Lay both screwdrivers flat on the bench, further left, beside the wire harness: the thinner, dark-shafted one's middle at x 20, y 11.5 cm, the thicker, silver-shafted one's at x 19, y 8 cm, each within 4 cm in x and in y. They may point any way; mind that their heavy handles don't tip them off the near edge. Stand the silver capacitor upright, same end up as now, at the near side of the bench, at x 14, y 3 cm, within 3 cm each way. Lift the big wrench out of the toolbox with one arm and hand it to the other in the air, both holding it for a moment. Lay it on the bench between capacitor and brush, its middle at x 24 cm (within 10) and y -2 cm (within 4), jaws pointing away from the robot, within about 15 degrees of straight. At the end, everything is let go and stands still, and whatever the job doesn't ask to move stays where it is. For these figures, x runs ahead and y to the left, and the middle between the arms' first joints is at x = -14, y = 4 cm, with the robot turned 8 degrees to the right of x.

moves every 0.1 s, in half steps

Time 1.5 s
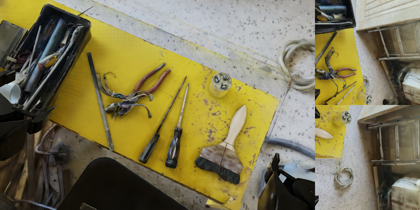C576 R577673268522557579596499473105e544667155 L443673302553556563576501435105e399647186

L517516491496498503460
L535530481494496503460
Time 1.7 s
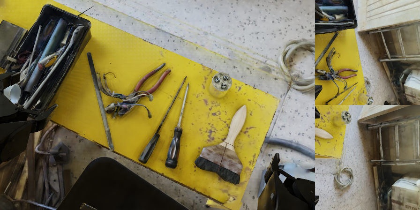C576 R577673268522557579596499473105e544667155 L445675301551558564577502437087e399647186

L567552465489494504460
L585568455485490507466e480494512
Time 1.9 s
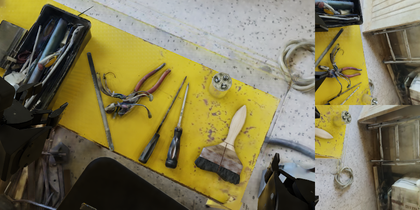C576 R577673268522557579596499473105e544667155 L448679299547561564579502439064e400647185

L602574448485492505479e480506524
L603580441483494505489
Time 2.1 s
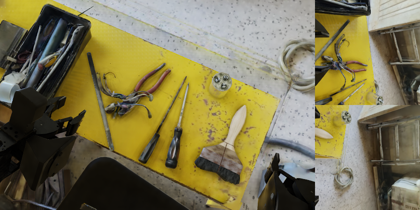C576 R577673268522557579596499473105e544667155 L460689293541566563583502444045e398648188

L605582443483492505500
L607580445483492505500
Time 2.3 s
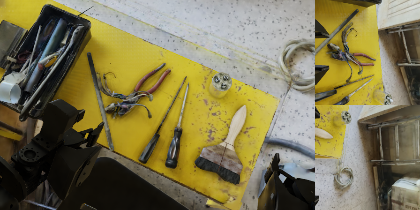C576 R577673268522557579596499473105e544667155 L469697288536571560585502447044e402653190

L607580445482492503500e556548524
L605580445483492505500e559544523
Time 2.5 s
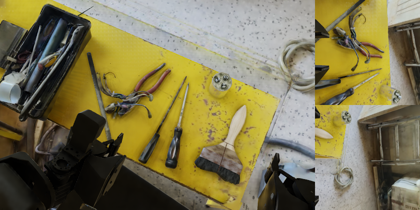C576 R577673268522557579596499473105e544667155 L479705283532575558587501451044e409657192

L596578449483492507500
L594572451485492505500
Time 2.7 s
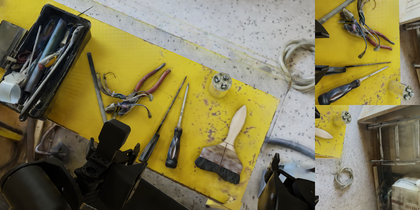C576 R577673268522557579596499473105e544667155 L488713278528579555589501454044e416661193

L568554464489494504500
L548538472493498503500e522516518
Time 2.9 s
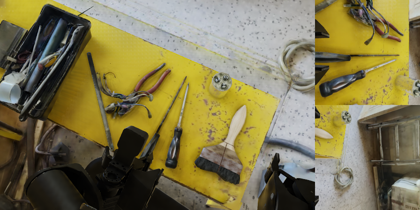C576 R577673268522557579596499473105e544667155 L495718275526581552590500456044e422662193

L522518490e500512520
L507508497
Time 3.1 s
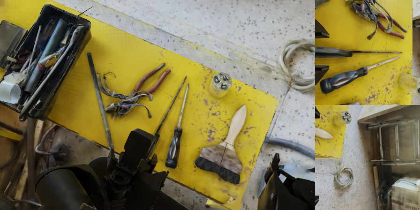C576 R577673268522557579596499473105e544667155 L496719274525582552590501456044e422663195

hold
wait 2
L508516509
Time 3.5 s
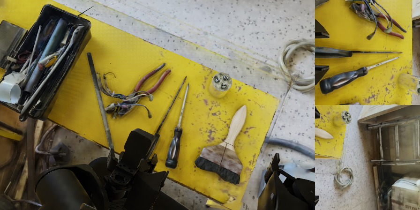C576 R577673268522557579596499473105e544667155 L496720274525582552590501456044e422664195

L514530518
L515538524
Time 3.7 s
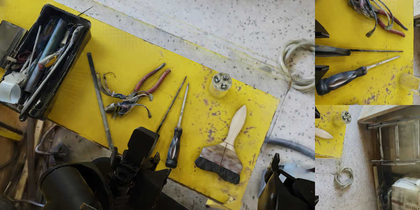C576 R577673268522557579596499473105e544667155 L498722275525582552589500455044e423665196

L511540526e493520546
L508536523e485518550
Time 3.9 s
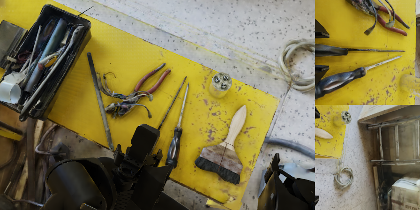C576 R577673268522557579596499473105e544667155 L499727279525582552590500456044e422667201

L507532523
L506518511
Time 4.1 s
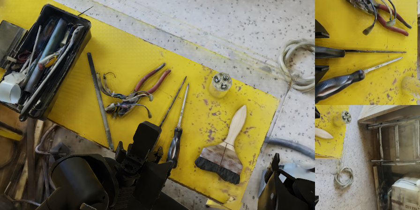C576 R577673268522557579596499473105e544667155 L500730280525582552590501456044e422668204

L503506504
hold
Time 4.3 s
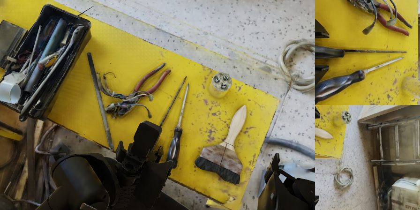C576 R577673268522557579596499473105e544667155 L500730281525582552590501456044e422668205

Le493502507
Le493502507
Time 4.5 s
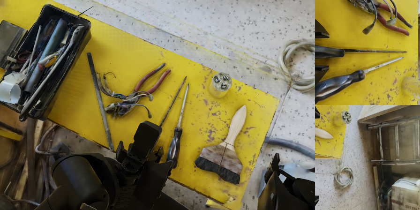C576 R577673268522557579596499473105e544667155 L500730281525582552590501456044e421668205

hold
hold
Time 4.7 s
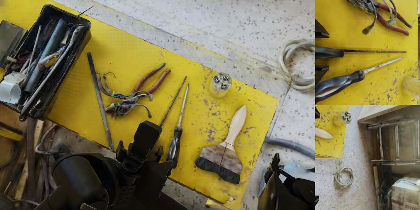C576 R577673268522557579596499473105e544667155 L500730281525582552590501456044e421668206

hold
L500500500500498500460
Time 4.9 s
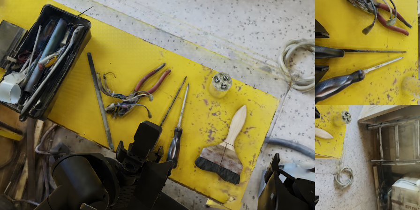C576 R577673268522557579596499473105e544667155 L500730281525582552590501456044e421668206

L500500500500498500460
L500500498500500500467
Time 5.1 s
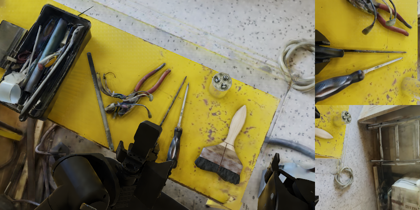C576 R577673268522557579596499473105e544667155 L500730281525582552590501456020e421668206

L500500498500500500480
L500500500500500500480
L500500500498500500480
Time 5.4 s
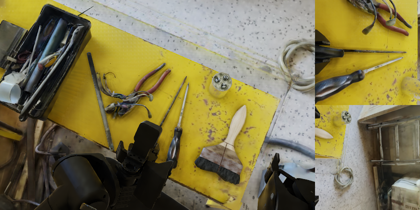C576 R577673268522557579596499473105e544667155 L500730281525582552590501456020e421668206

L494478499
L488456500
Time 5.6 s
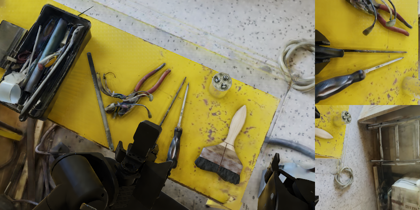C576 R577673268522557579596499473105e544667155 L500729280524583551590501456020e421668205

L454462505502508498490e436488516
L420480505502516498490e390474529
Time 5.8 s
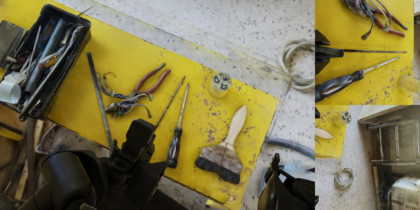C576 R577673268522557579596499473105e544667155 L497725280528582550588498453020e417667206

L414504508503514504490
L442512505502510500490
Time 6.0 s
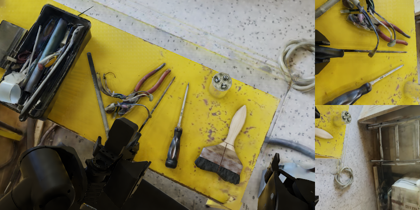C576 R577673268522557579596499473105e544667155 L488725281529582549586500448020e406664209

L469526500
L484534501
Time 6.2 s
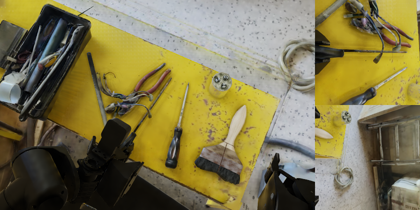C576 R577673268522557579596499473105e544667155 L484728281531582549584500446020e401662210

L498522498
L498508500
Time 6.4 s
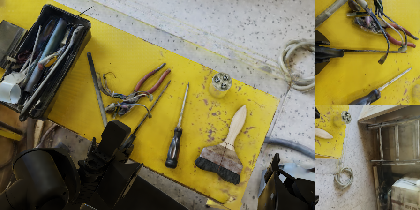C576 R577673268522557579596499473105e544667155 L484730280531582548584500446020e401662210

hold
hold
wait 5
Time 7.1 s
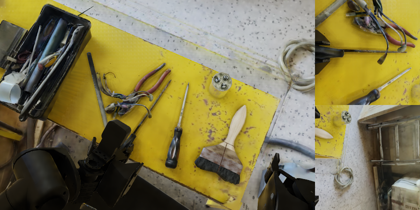C576 R577673268522557579596499473105e544667155 L484730281531582548584500446020e401662210

R500500500500500500460 L500500500500500500522
R500500500500500500460 L500500500500500500522
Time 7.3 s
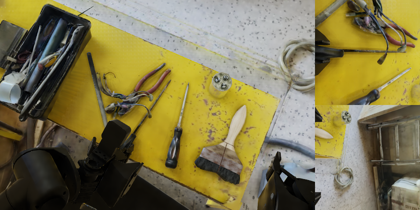C576 R577673268522557579596499473089e544667155 L484730281531582548584500446028e401662210

R500500500500500500460 L500500500500500500519
R500500500500500500467 L500500500500500500506
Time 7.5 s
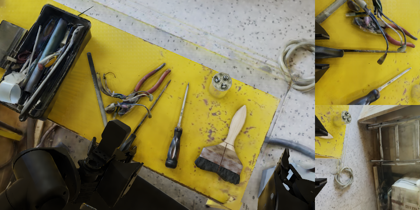C576 R577673268522557579596499473061e544667155 L484730281531582548584500446040e401662210

R500500500500500500481
R500500500500500500490
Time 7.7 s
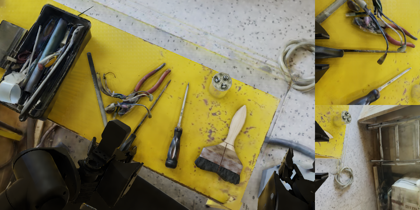C576 R577673268522557579596499473048e544667155 L484730281531582548584500446041e401662210

hold
hold
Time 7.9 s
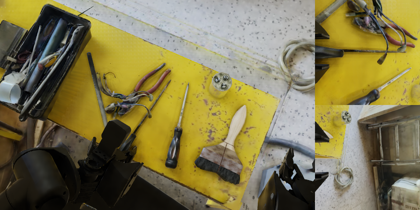C576 R577673268522557579596499473047e544667155 L484730281531582548584500446041e401662210

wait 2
R486510501498500500500 L494482489
R472520501496500501500 L486464478
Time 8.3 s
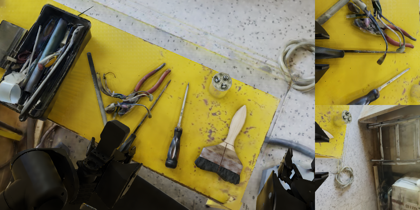C576 R576674268523558578596498473047e543667155 L483728280531582549584500446041e400661209

R445538502493498503500 L473434466
R431550503489496504500e495494487 L460414463
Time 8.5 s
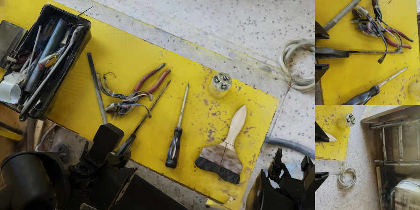C576 R570678268522560576596498473047e542667154 L480721276531582548584500446041e396657206

R416558506487496507500e498496488 L446404492501498496500
R413562505487496505500 L432406519501494494500
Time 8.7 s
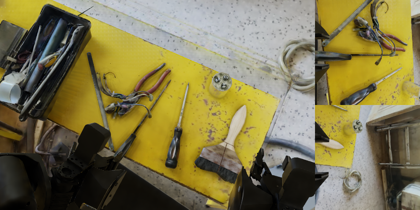C576 R563684269522564574596498473047e542667154 L474711275532582548585498447041e392653202

R407566506487494505500 L419414546503490493500
R405566504487494507500 L415422557502490491500
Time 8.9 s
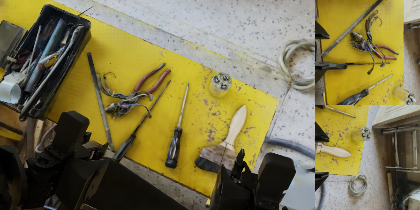C576 R554690269520568571597498475047e540667154 L467703280534580549586494449041e390649200

R403564504487496507500 L405440567504490491500
R405564504487496507500e490504512 L398454571505488493500
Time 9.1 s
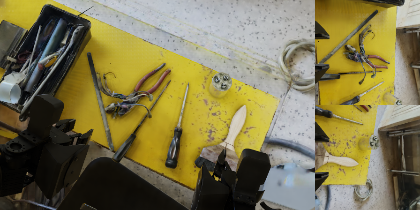C576 R545696269518571568597499475047e537667155 L458697286536578551587491452041e387646199

R403562506487496507500e495506515 L389476568503488495500
R414562507486496503500 L387490569501490494500e464458501
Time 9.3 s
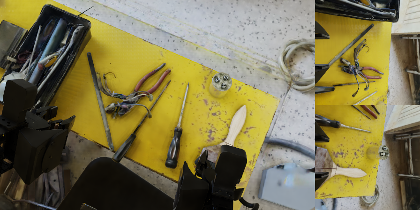C576 R537703270517575564597499476047e536668156 L448695293537577552588488454041e384643199

R408560508487496505500 L386502565501490494500
R408560508489496506500 L386508563501488496500
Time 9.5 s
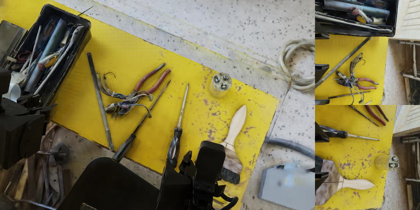C576 R528709270515578561597499477047e533668159 L437695300538575554589486457041e381639200

R416554506489496506500e493508526 L410518552499490496500
R427550504489496504500e501508528 L434522547499494496500
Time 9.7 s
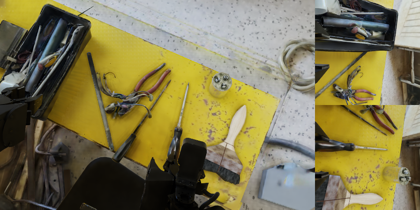C576 R520715270513581558598500478047e532669161 L429696305538575555590484459041e379638201

R452534507494496501500 L465526539
R464524505496498501500 L480528532
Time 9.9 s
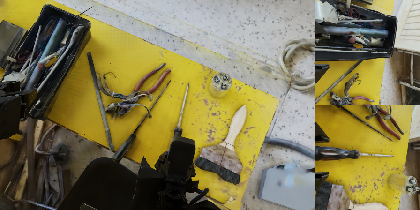C576 R515718271512582556598500479047e531670163 L425699309537575555590484460041e378639204

R482510503 L497518515
R492502502e512504508 L499508504
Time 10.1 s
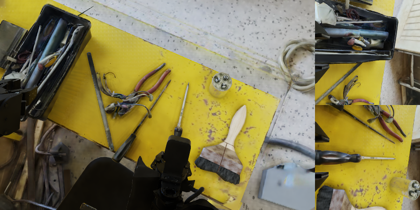C576 R514719271512582556598500479047e531670163 L425700311537575555590484460041e378639206

Re515504505
hold
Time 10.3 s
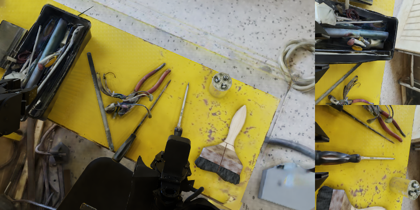C576 R514719271512582556598500479047e532670164 L425700311537575555590484460041e378640206

hold
hold
R502518510
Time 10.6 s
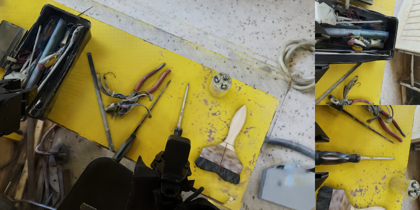C576 R514719271512582556598500479047e532670164 L425701311537575555590484460041e378640206

R506532519
R509542525
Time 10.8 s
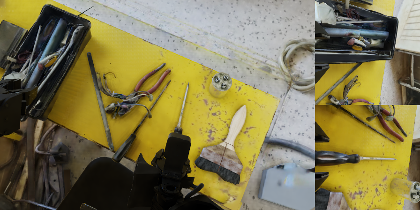C576 R514723274511582556598501479047e534671166 L425701311537575555590484460041e378640206

R510542529e541510535
R507538525e548508536
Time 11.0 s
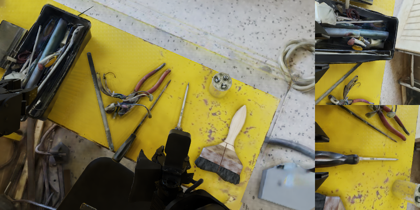C576 R514726276511582556598501479047e536671168 L425701311537575555590484460041e378640206

R511532524
R505516513
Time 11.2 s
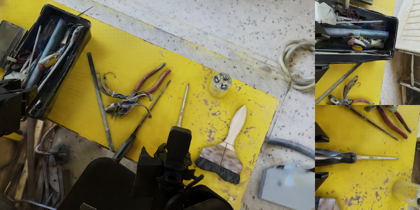C576 R515729278512582556598500479047e539672171 L425701311537575555590484460041e378640206

R501504506
R500500502
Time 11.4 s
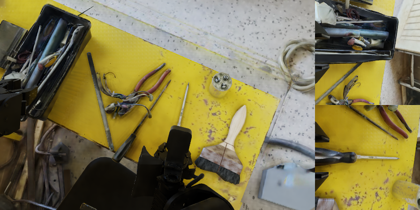C576 R515730278512582556598500479047e540672172 L425701311537575555590484460041e378640206

hold
hold
R500500500500500500460
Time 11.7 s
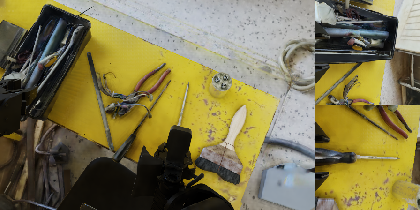C576 R515730278512582556598500479047e540672172 L425701311537575555590484460041e378640206

R500500500500500500460
R500500500500500500466
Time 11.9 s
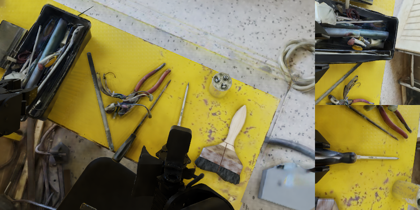C576 R515730279512582556598500479028e540672172 L425701311537575555590484460041e378640206

R500500500500500500473
R500500500500500500473
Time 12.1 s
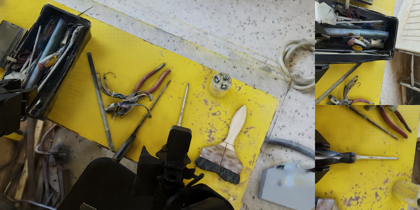C576 R515730279512582556598500479028e540672172 L425701311537575555590484460041e378640206

R500500500500500500473
R496480501
R494462499
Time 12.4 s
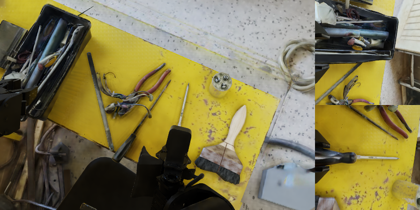C576 R515728278512582555598499480028e539672172 L425701311537575555590484460041e378640206

R467462500502510502490
R442476497502522502490e460500506
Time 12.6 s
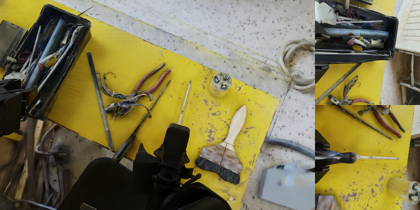C576 R513724278516582555596499473028e536672172 L425701311537575555590484460041e378640206

R413492490499526504490e449498510
R409500491498524502490
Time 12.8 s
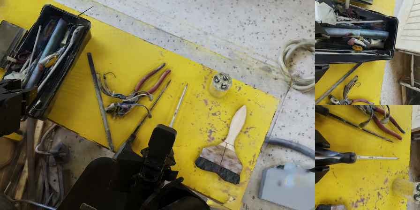C576 R507724278520582554594499466028e533672173 L425701311537575555590484460041e378640206

R427510494500516502490
R453522497500506502490e507504525
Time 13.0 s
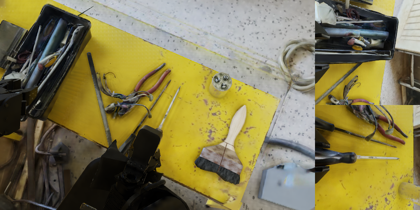C576 R498725277523582552591500459028e530672175 L425701311537575555590484460041e378640206

R482528499e519504523
R496528503
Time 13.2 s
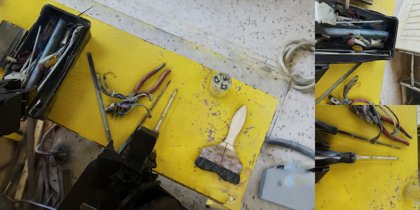C576 R497727277523582552591501458028e531672177 L425701311537575555590484460041e378640206

R500518502
R500506500
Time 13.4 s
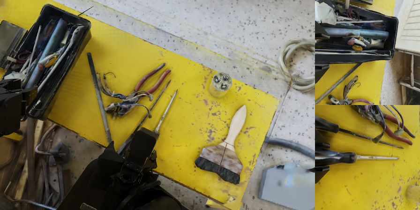C576 R497730277524582552591500458028e532672178 L425701311537575555590484460041e378640206

hold
hold
R500498502500500500518
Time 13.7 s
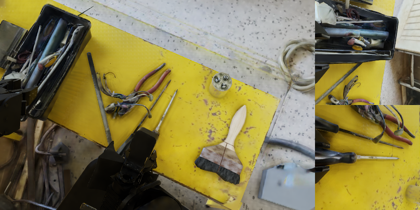C576 R497730277524582552591500458028e532672178 L425701311537575555590484460041e378640206

R500498502500500500518
R500498502500500500516
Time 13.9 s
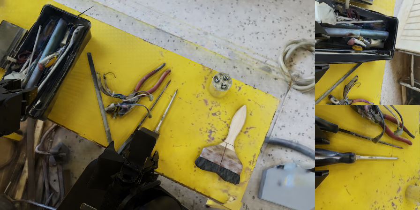C576 R497730277524582552591500458042e532672178 L425701311537575555590484460041e378640206

R500498500500500500505
hold
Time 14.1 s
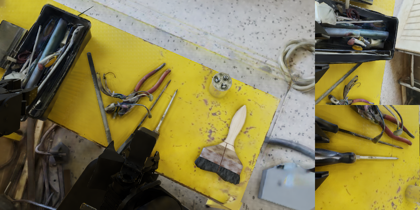C576 R497730277524582552591500458045e532672178 L425701311537575555590484460041e378640206

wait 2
R493482487
R487462476
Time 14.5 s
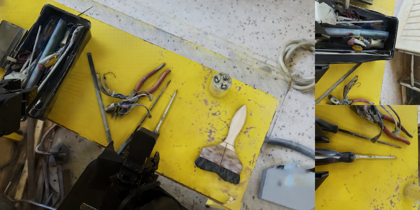C576 R497727276524582552591500458045e532672177 L425701311537575555590484460041e378640206

R488444470
R498434470e519500482
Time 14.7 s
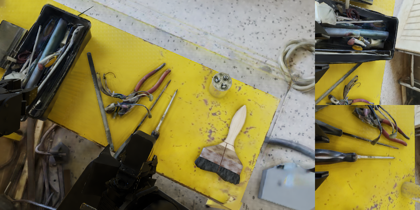C576 R496723273524582552591500458045e532672175 L425701311537575555590484460041e378640206

R531442504500490500500e546504507
R560458537502480500500
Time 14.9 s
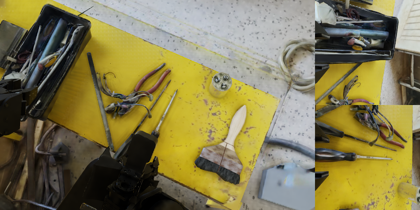C576 R498716273520583552593500463045e537672176 L425701311537575555590484460041e378640206

R597464569504482497500
R607470579504482497500
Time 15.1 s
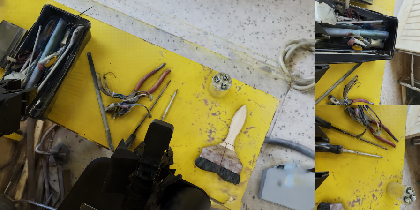C576 R507713279516583553596501471045e544672181 L425701311537575555590484460041e378640206

R614470586504482497500
R616470584504482497500
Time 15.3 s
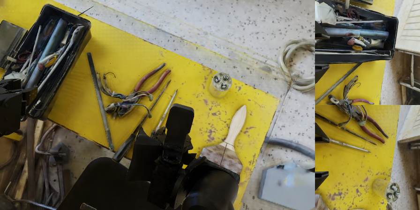C576 R517711287511583555598501478045e552671187 L425701311537575555590484460041e378640206

R616470584504482497500
R616470584503482495500e597462571
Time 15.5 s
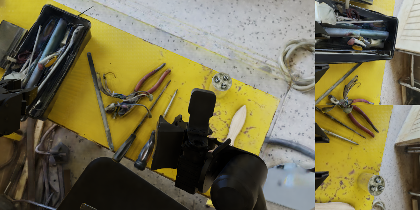C576 R527708295506583556599502486045e561669193 L425701311537575555590484460041e378640206

R611472580501484496500e593454568
R606474575501484496500
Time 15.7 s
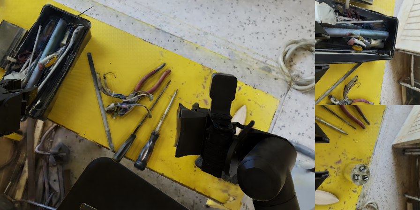C576 R536706302503583556600502493045e569664200 L425701311537575555590484460041e378640206

R580478556501488496500
R561484539501494496500
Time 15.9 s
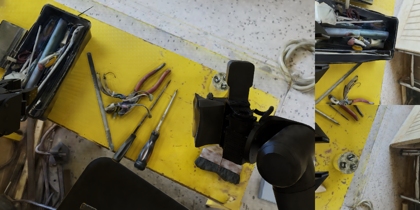C576 R543704307501582557600501496045e574661204 L425701311537575555590484460041e378640206

R528494519
R515500505
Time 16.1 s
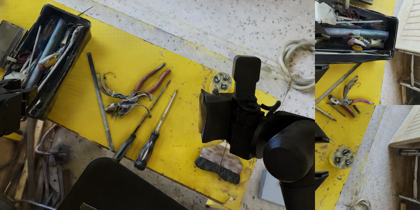C576 R546703309501582557600500497045e576660205 L425701311537575555590484460041e378640206

hold
hold
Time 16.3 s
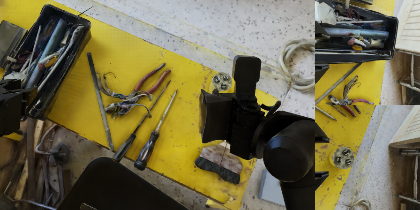C576 R546703309501582557600500497045e576659205 L425701311537575555590484460041e378640206

hold
hold
hold
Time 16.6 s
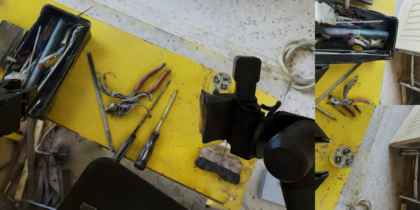C576 R546703309501582557600500497045e576659205 L425701311537575555590484460041e378640206

R501522514500500500536 L505512507500500500482
R501544528500500500536 L509526517500502500482
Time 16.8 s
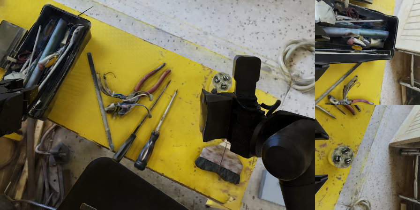C576 R546705310502582557600500497055e576659205 L426701311538575555590484460036e378640206

R501554535500500500525 L512532520500502500487
R497552535500500500508 L512532520
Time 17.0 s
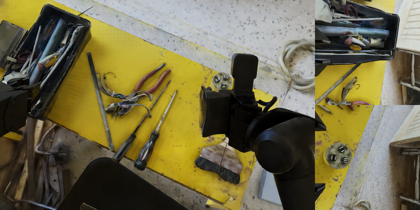C576 R547712314502582557600500497079e575659208 L427705314538575555590484459024e378642210

R499548535 L514532520
R497546535 L512530520
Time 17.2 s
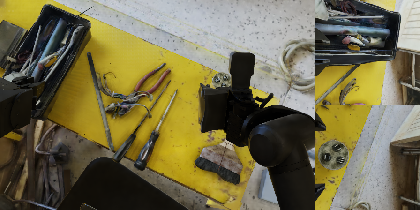C576 R547717317502582557600500497080e574658211 L428708316538575555590484459023e379644212

R498542531 L512526518
R495538527 L511522516
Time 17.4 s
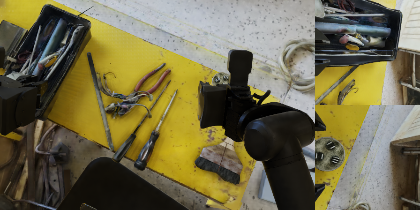C576 R547722320502582557600500497080e572658213 L430711318538575555590484459023e380645214

R495520517 L506514509
R495504507 L501506504
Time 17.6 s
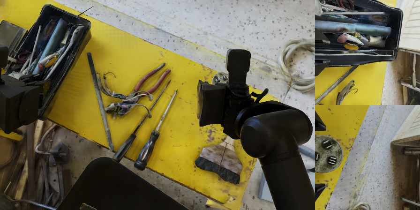C576 R547723321502582557600500497080e571658214 L430712318538575554590483459023e380646215

R497496505
R495498505
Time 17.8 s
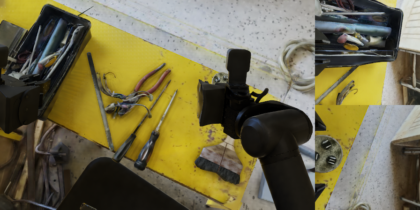C576 R547723321502582557600500497080e571658215 L430712319538575554590483459023e380646215

R494498503
R494498503
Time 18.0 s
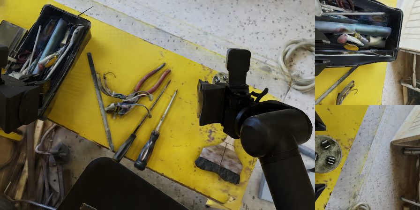C576 R547723322502582557600500497080e571658215 L430712319538575555590484459023e380646215

R496498503
hold
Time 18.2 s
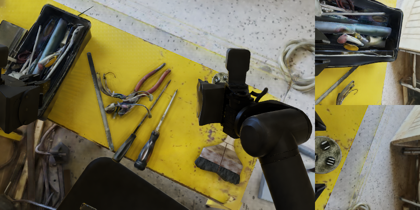C576 R547723322502582557600500497080e571658215 L430712319538575555590484459023e380646215

hold
hold
hold
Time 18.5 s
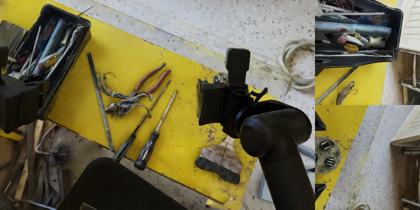C576 R547723322502582557600500497080e571658215 L430712319538575555590484459023e380646215

R500500500500500500460 L500500500500500502476
R500500500500500500460 L500500500500500502476
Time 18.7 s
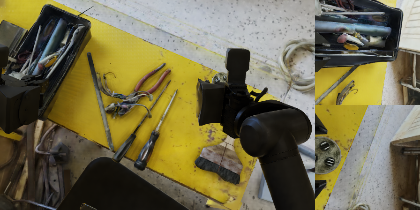C576 R547723322502582557600500497061e571658215 L430712319538575555590484459012e380646215

R500500500500500500460 L500500500500500500486
R500500500500500500460 L498500500500500500489
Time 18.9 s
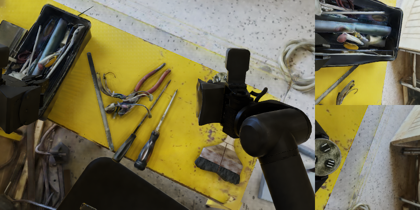C576 R547723322502582557600500497052e571658215 L431712318538575554590484459011e380646215

R500500500500500500460 L498500500500500500489
R500500500500500500460 L498500500500500500489
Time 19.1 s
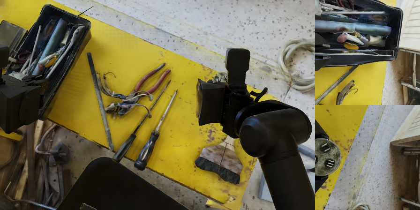C576 R547723322502582557600500497052e571658215 L431712318538575554590484459011e380646215

R500478498 L498476500504500499490
R500456498 L498452500509498496490
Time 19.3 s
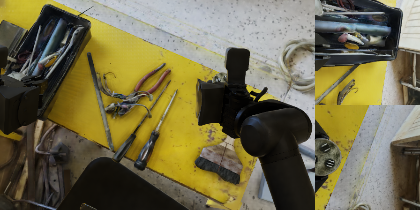C576 R546721321502583556600500497052e572658215 L430710318538574555590484459011e380645214

R486450482502498500490 L503416506510498490490
R475456466502494500490 L508394509507500484490
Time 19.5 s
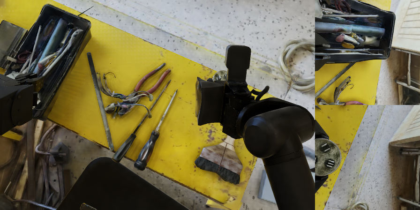C576 R545716319501582557600500498052e572658213 L430702318541572557590481460011e379644212

R448480433500488502490 L525386512504504477490
R436496413500486500490 L538392507499506474490
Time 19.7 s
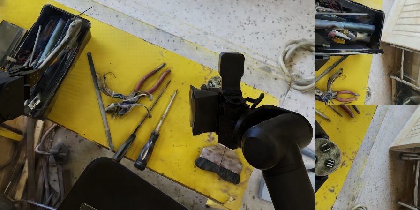C576 R539713313499582558600500502052e573660208 L432692318547569555587473459011e379644212

R425506398498486500490 L581426497499506472490
R421504397498484500490 L607458494501504473490e537546511
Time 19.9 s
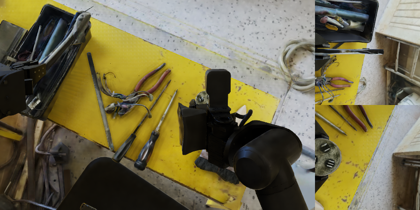C576 R532714303497582557600499507052e573662202 L439687318552565555585466459011e381647214

R421502397498484502490 L632488478496506470490
R421504397498484502490 L640498477498508470490
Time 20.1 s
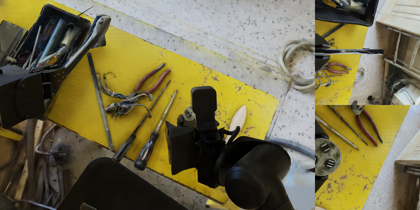C576 R524713294493582557599500512052e572664196 L452687315559561553581458459011e386652214

R423504399498484500490 L642500477498508470490
R426504400500484500490 L642502475496506470490
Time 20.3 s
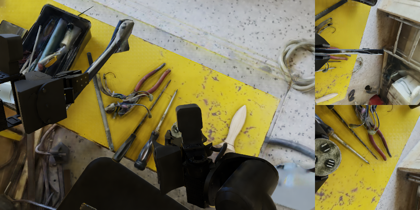C576 R517714284490582557598499518052e572665190 L465689313565556551576450458011e391656214

R440508420500488500490e484512448 L640500477496506470490
R453514438498490500490e484510458 L640502475496506470490
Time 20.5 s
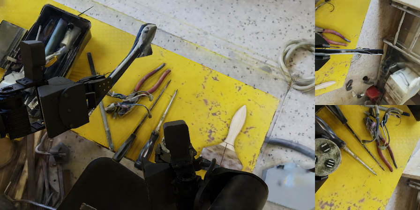C576 R513714278489582556598499521052e571666186 L475690311569552549572444458011e396660214

R470524463 L632500477496506470490
R484534479 L628498475496506470490
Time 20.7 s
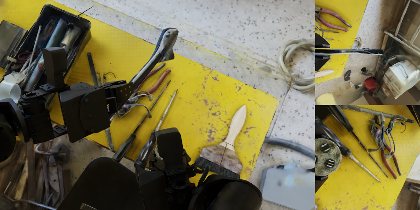C576 R509717274487582556597500523052e569667183 L490692309576545547565436458011e403664214

R498540488 L597494483498504478490
R500542492 L571490486499504484490e505506517
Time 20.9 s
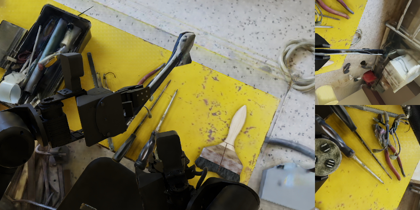C576 R509720274487582556597500523052e570666183 L497693307578542546561432459011e407666214

R501526496 L536486497502502489490e489500518
R501510496 L518488497501504494490
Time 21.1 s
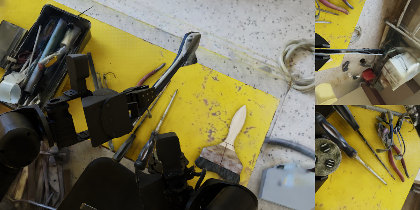C576 R508723273487582555597500523052e569667182 L501693307579541546559431458011e406666216

L510486498
L508484500
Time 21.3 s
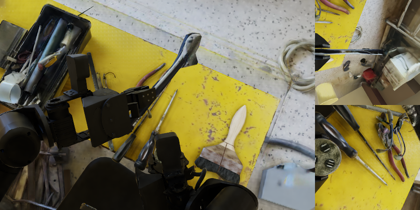C576 R508723273487582555597500523052e570667182 L501693306579541545559431458011e406666216

L508482500
L508482500
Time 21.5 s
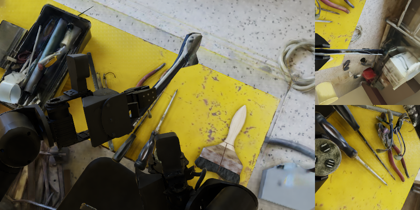C576 R508723273487582555597500523052e570666182 L501693306580540545558430458011e406666216

L506486501
L504490501
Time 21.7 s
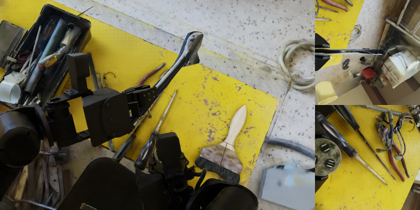C576 R509723273487582555597500523052e570666182 L502692306580539545558430458011e406666216

L502494500
L502496500
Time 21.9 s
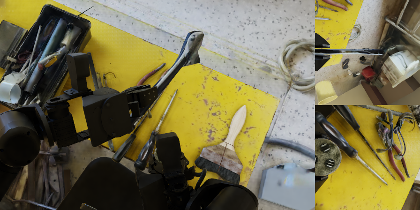C576 R509723273487582555597500523052e570666182 L502691306580539545558430458011e406666216

hold
hold
hold
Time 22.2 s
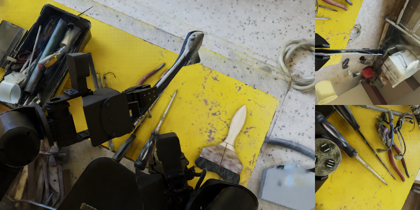C576 R509723273487582555597500523052e570666182 L502691306580539545557430457011e406666216

R500500500500500500519
R500500500500500500519
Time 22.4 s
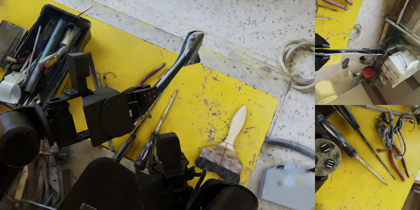C576 R509723273487582555597500523052e570666182 L502691306580539545557430458011e406666216

R500500500500500500517
R502502500500500500506
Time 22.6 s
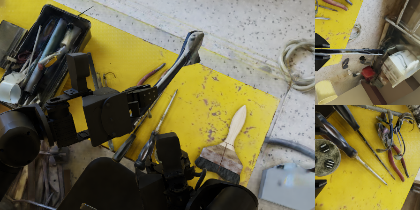C576 R509723273487582556597500523069e570666182 L502691306580539545557430458011e406666216

hold
hold
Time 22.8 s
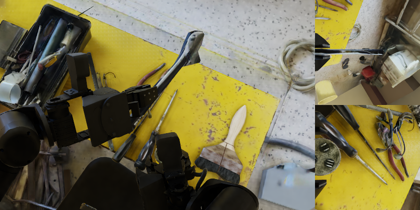C576 R509723273487582556597500523070e570666182 L502691306580539545557430458011e406666216

hold
R501480485
R505462473
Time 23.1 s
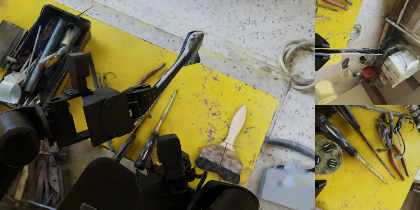C576 R509722272487582555597499523070e570666182 L502691306580539545557430458011e406666216

R514434465
R521416463500502502500
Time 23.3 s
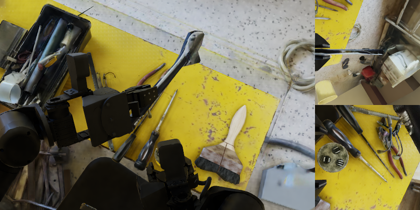C576 R510714267487583555597500523070e572665178 L502691306581539545557430458011e406666216

R528416497499516518500
R532430526498528533500
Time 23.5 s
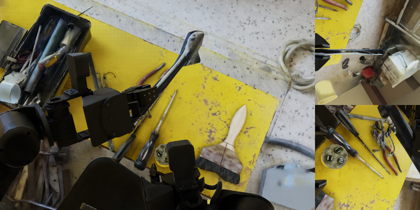C576 R511707266484582555598506520070e572665176 L502691306581539545557430458011e406666216

R543438555497538539500
R541440565498540543500e467514496
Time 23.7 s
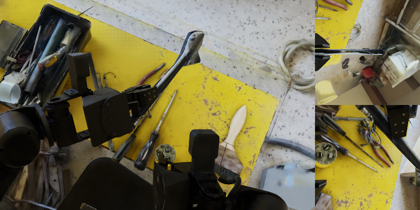C576 R515701271479580556598520507070e572665175 L502691306581539545557430458011e406666216

R535446577498542543500e454522513
R524452581496542544500
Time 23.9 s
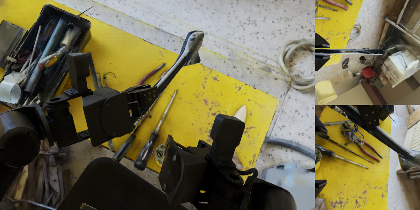C576 R519694280474577559592539490070e566668176 L502691306581539545557430458011e406666216

R508456592497540545500
R497458602497538545500
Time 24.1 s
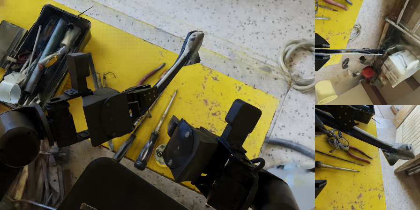C576 R519691287472574561585549480070e562669179 L502691306581539545557430458011e406666216

R489464602496536544500
R484468597498534541500e464506558
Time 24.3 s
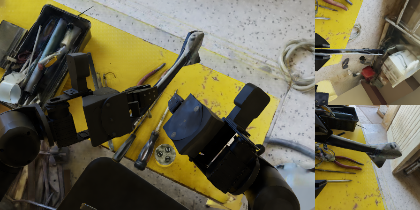C576 R518686299468569565569564466070e555671186 L502691306581539545557430458011e406666216

R485478570497526529500e492498542
R487486547498516519500
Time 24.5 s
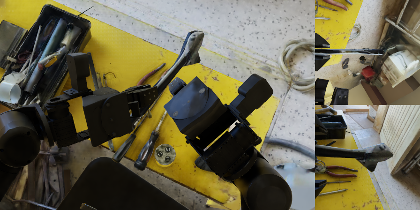C576 R517685306467567567559569460070e554671190 L502691306581539545557430458011e406666216

R490490524500506510500
R496494509
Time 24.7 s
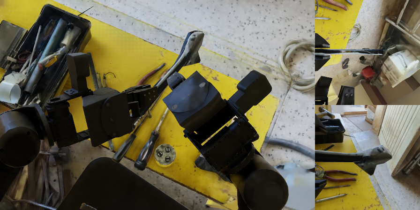C576 R516684307466566567557571459070e553671191 L502691306581539545557430458011e406666216

hold
hold
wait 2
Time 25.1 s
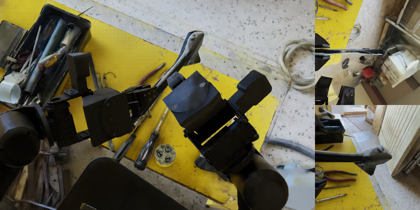C576 R516684307466566567557571459070e553671191 L502691306581539545557430458011e406666216

R497514517500502500486
R494530530498502500486
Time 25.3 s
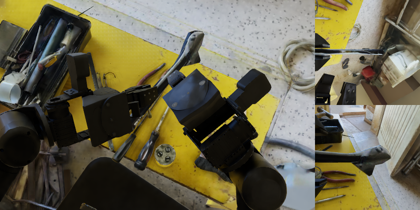C576 R516685309467566568556571459066e553671192 L502691306581539545557430458011e406666216

R486540535498500500490e520492531
R483540538e529488533
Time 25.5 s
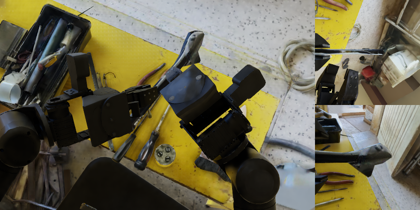C576 R514689313466565568555572458057e554670195 L502691306581539545557430458011e406666216

R486538531
R487532527
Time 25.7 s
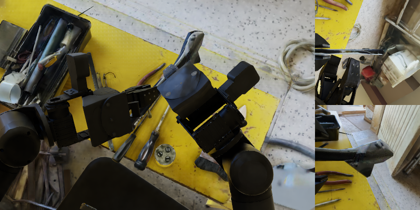C576 R513693316467566567556571458057e555669198 L502691306581539545557430458011e406666216

R491516516
R497504505e516494509
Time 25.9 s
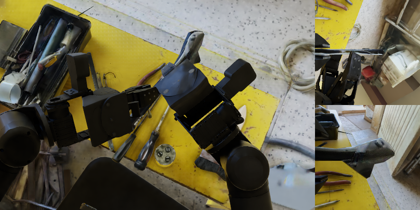C576 R512694318466566567556571458057e555669199 L502691306581539545557430457011e406666216

Re517494505
hold
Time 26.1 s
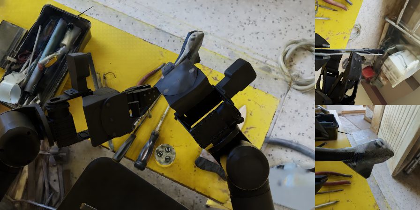C576 R512694318467566567556571458057e557669200 L502691306581539545557430457011e406666216

hold
hold
hold
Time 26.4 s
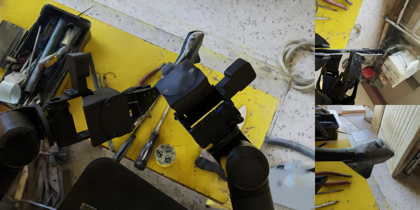C576 R512694318467566567556571458057e557669200 L502691306581539545557430457011e406666216

R500500500500500500460
R500500500500500500460
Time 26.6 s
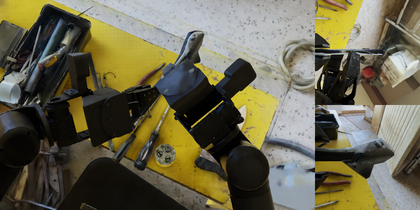C576 R512694318467566567556571458040e557669200 L502691306581539545557430458011e406666216

R500500500500500500460
R500502500500500500467
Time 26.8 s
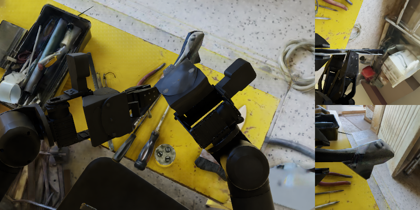C576 R512694318466566567556571458034e557669200 L502691306581539545557430458011e406666216

R500502500500500500467
R500502500498500500467
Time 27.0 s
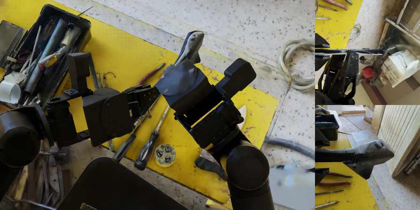C576 R512694318466566567556571458034e557669200 L502691306581539545557430458011e406666216

hold
hold
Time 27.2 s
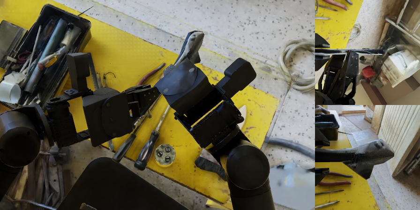C576 R512694318466566567556571458034e557669200 L502691306581539545557430458011e406666216

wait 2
L500500500500500500539
L500500500500500500539
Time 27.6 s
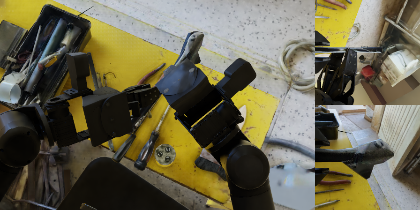C576 R513695318467567566556571457034e557669200 L502690307581538545557430457027e406666216

L498504500500500500532
R496490503 L496514499498500502512
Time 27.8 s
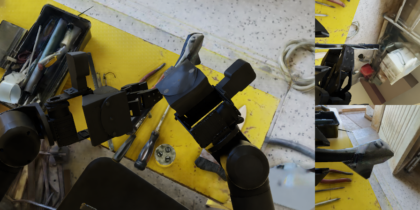C576 R513696317467567566556570457034e557669200 L502689307581537545556429457047e406666216

R496490503 L496514499
R498492502 L497508496
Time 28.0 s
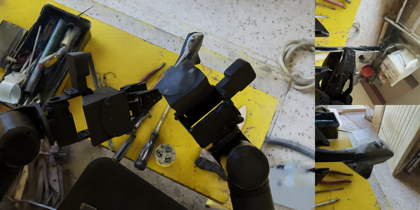C576 R512695318467567566556571457034e557669200 L502690307581537545557430457048e406666216

R498494502 L498506498
R500496502 L500504498
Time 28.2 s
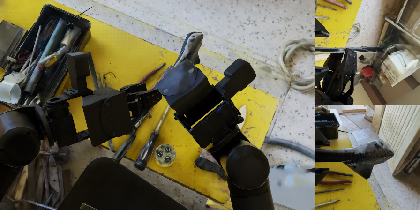C576 R512695318467567567556571457034e557669200 L502691307581538545557430457048e406666216

L483488497
L467474496
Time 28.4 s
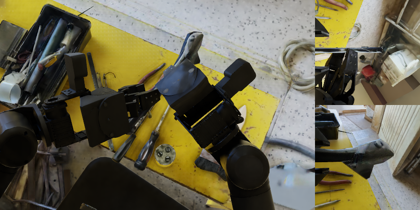C576 R512695318466567567556571457034e557669200 L501690306581538544557429457048e405665216

R511502496496496489490 L436460496503500506500
R520508490492490479490e551480523 L417454494506500511500
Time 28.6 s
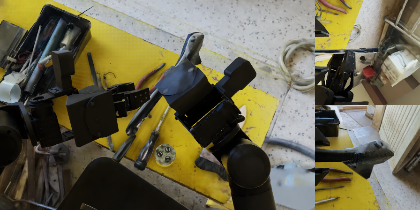C576 R513695317468569565558569457034e557668200 L495687305581539544557430457048e401663215

R536514485485482466490e568468538 L405460496517504527500e422446495
R551518480480478451490 L404468496524508540500e417438502
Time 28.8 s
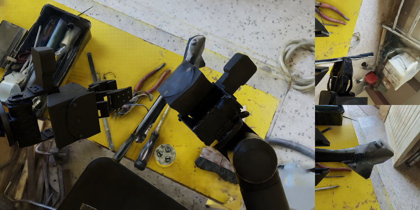C576 R517697314474578557571555457034e565665205 L483682305576546546565442451048e391657214

R555518481478476447490 L411474495524508542500
R555518481478476449490 L416476496524508540500
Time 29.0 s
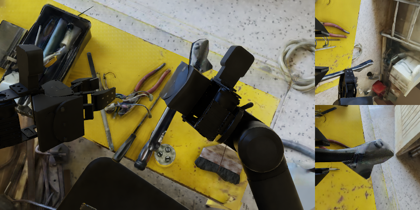C576 R522699312484586549584538460034e569661210 L474680304570553548571456445048e385651214

R552524486478476449490 L438482496518506529500
R548528487478476447490e524452563 L459486498514504520500
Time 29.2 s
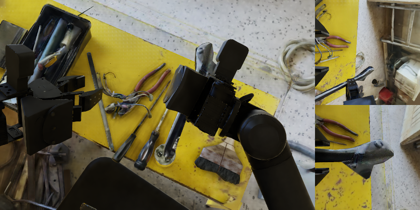C576 R527702310496591540592519466034e571657216 L468678304566556550573467441048e381646213

R539546488482482461490e519462545 L481494498506502509500
R539566488488486470490 L496498499
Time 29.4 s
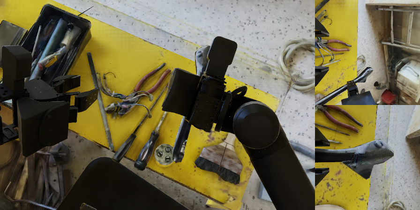C576 R529706309505593536596506471034e572654220 L467678304565557551574469440048e380645213

R530600488490494482490
R513616493495500493490
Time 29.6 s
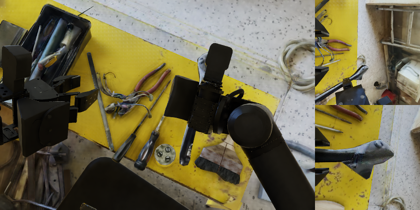C576 R532716309508593535596501473034e572654221 L467678304565557551574469440048e380645213

R503596493
R502572489
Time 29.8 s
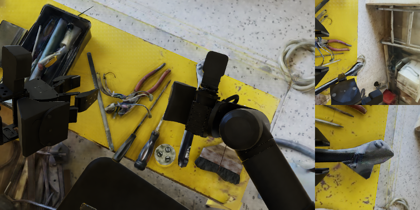C576 R532725309509594534596501473034e570655220 L467678304565557551574469440048e380645213

R503552495
R503544495
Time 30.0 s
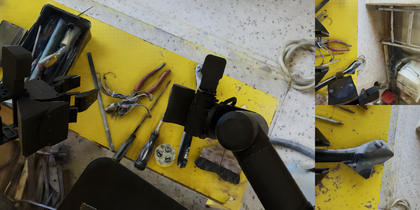C576 R531729309509594534596501473034e568656221 L467678304565557551574469440048e380645213

R505528495
R505514495 Le492492502
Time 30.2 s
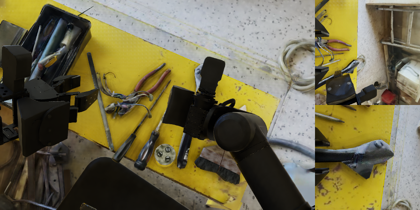C576 R531731308509594534596501473034e568656221 L467678304565557551574469440048e380645213

R506506497 Le492492502
R504504497
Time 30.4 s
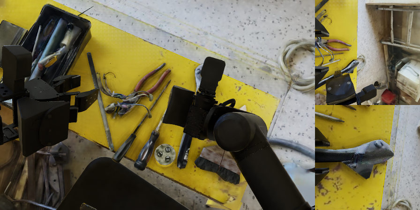C576 R531731308509594533596501473034e568656221 L467678304565557551574469440048e379644213

R504504497
R504504497
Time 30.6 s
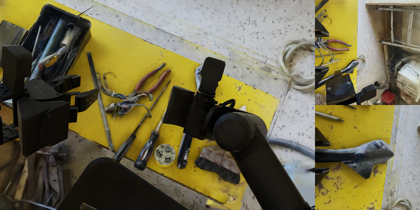C576 R532731308509594533596500472034e568656221 L467678304565557551574469440048e379644213

hold
hold
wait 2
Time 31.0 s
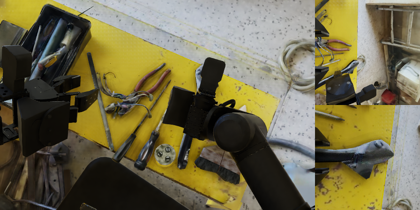C576 R532732308510594533596500472034e568656221 L467678304565557551574469440048e379644213

R500500500500500500529
R500500500500500500529
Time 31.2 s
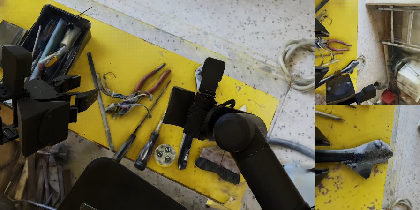C576 R532732308510594533596500472044e568656221 L467678304565557551574469440048e379644213

R500500500500500500526
R500500500500498500509
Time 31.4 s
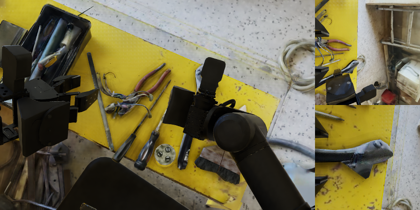C576 R532732308510594533596500472060e568656221 L467678304565557551574469440048e379644213

hold
hold
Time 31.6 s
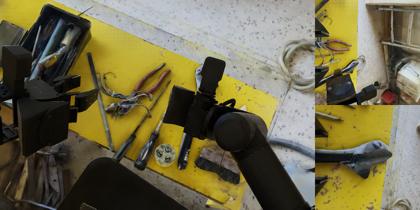C576 R532731308509594534596500473061e568656221 L467678304565557551574469440048e379644213

R502502498
hold
R498478490
R497456482
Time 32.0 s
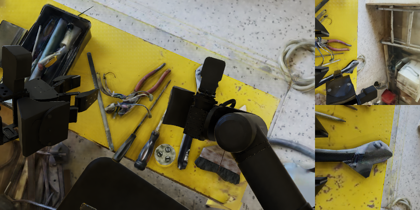C576 R532728307510594533596499473061e569656219 L467678304565557551574469440048e379644213

R510426469506500499500
R528406456510498498500
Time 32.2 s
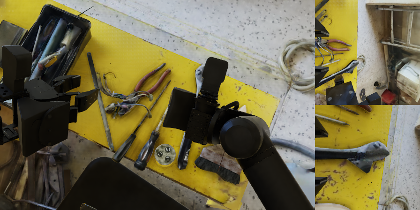C576 R533720304511593535596499473061e573656215 L467678304565557551574469440048e379644213

R560408450518494499500
R580418450524492495500
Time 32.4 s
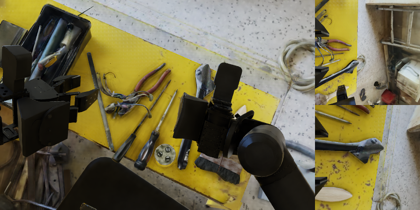C576 R537713300510591540597501475061e579655210 L467678304565557551574469440048e379644213

R594430447523494493500
R584432449522494496500
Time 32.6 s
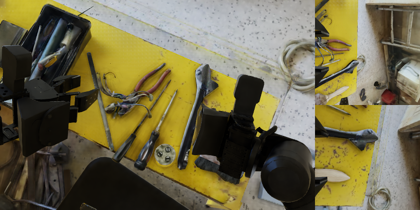C576 R548704294511586550598501478061e590651199 L467678304565557551574469440048e379644213

R566450461515496495500
R546466473511498496500
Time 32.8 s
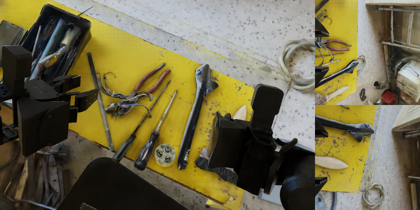C576 R555699291512583555598500480061e595647192 L467678304565557551574469440048e379644213

R520484486506498499500
R507496495
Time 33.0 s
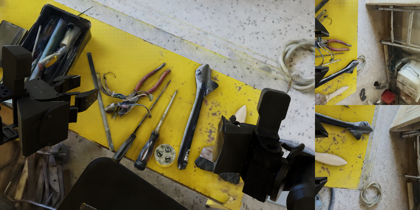C576 R556697290512582556598500480061e597646190 L467678304565557551574469440048e379644213

Re493508495
Re493508497
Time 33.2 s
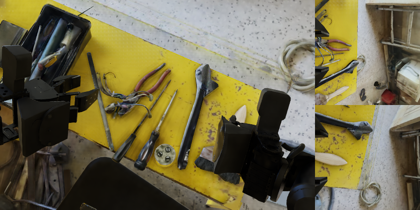C576 R556697290512582556598499480061e596647190 L467678304565557551574469440048e379644213

hold
hold
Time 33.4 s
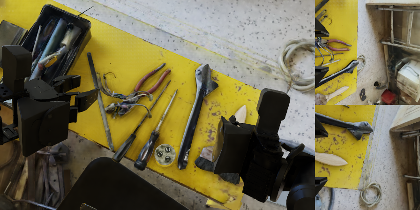C576 R556698290512582556598500480061e596647189 L467678304565557551574469440048e379644213

hold
hold
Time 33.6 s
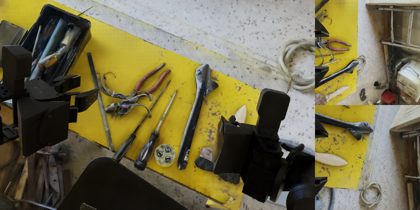C576 R556698290512582556598500480061e596647189 L467678304565557551574469440048e379644213

hold
hold
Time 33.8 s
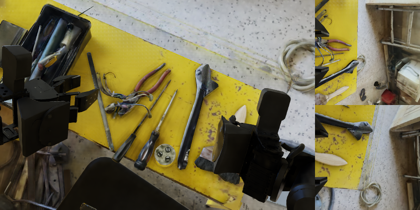C576 R556697290512582556598500480061e596647189 L467678304565557551574469440048e379644213

hold
hold
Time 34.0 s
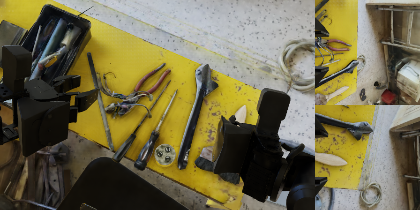C576 R556697290512582556598500480061e596647189 L467678304565557551574469440048e379644213

hold
hold
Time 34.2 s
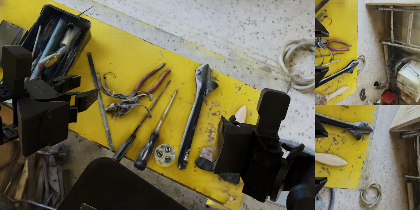C576 R556698290512582556598500480061e596647189 L467678304565557551574469440048e379644213

hold
hold
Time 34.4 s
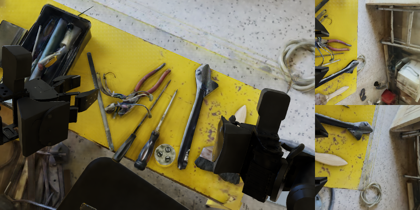C576 R556698290512582556598500480061e596647189 L467678304565557551574469440048e379644213

done
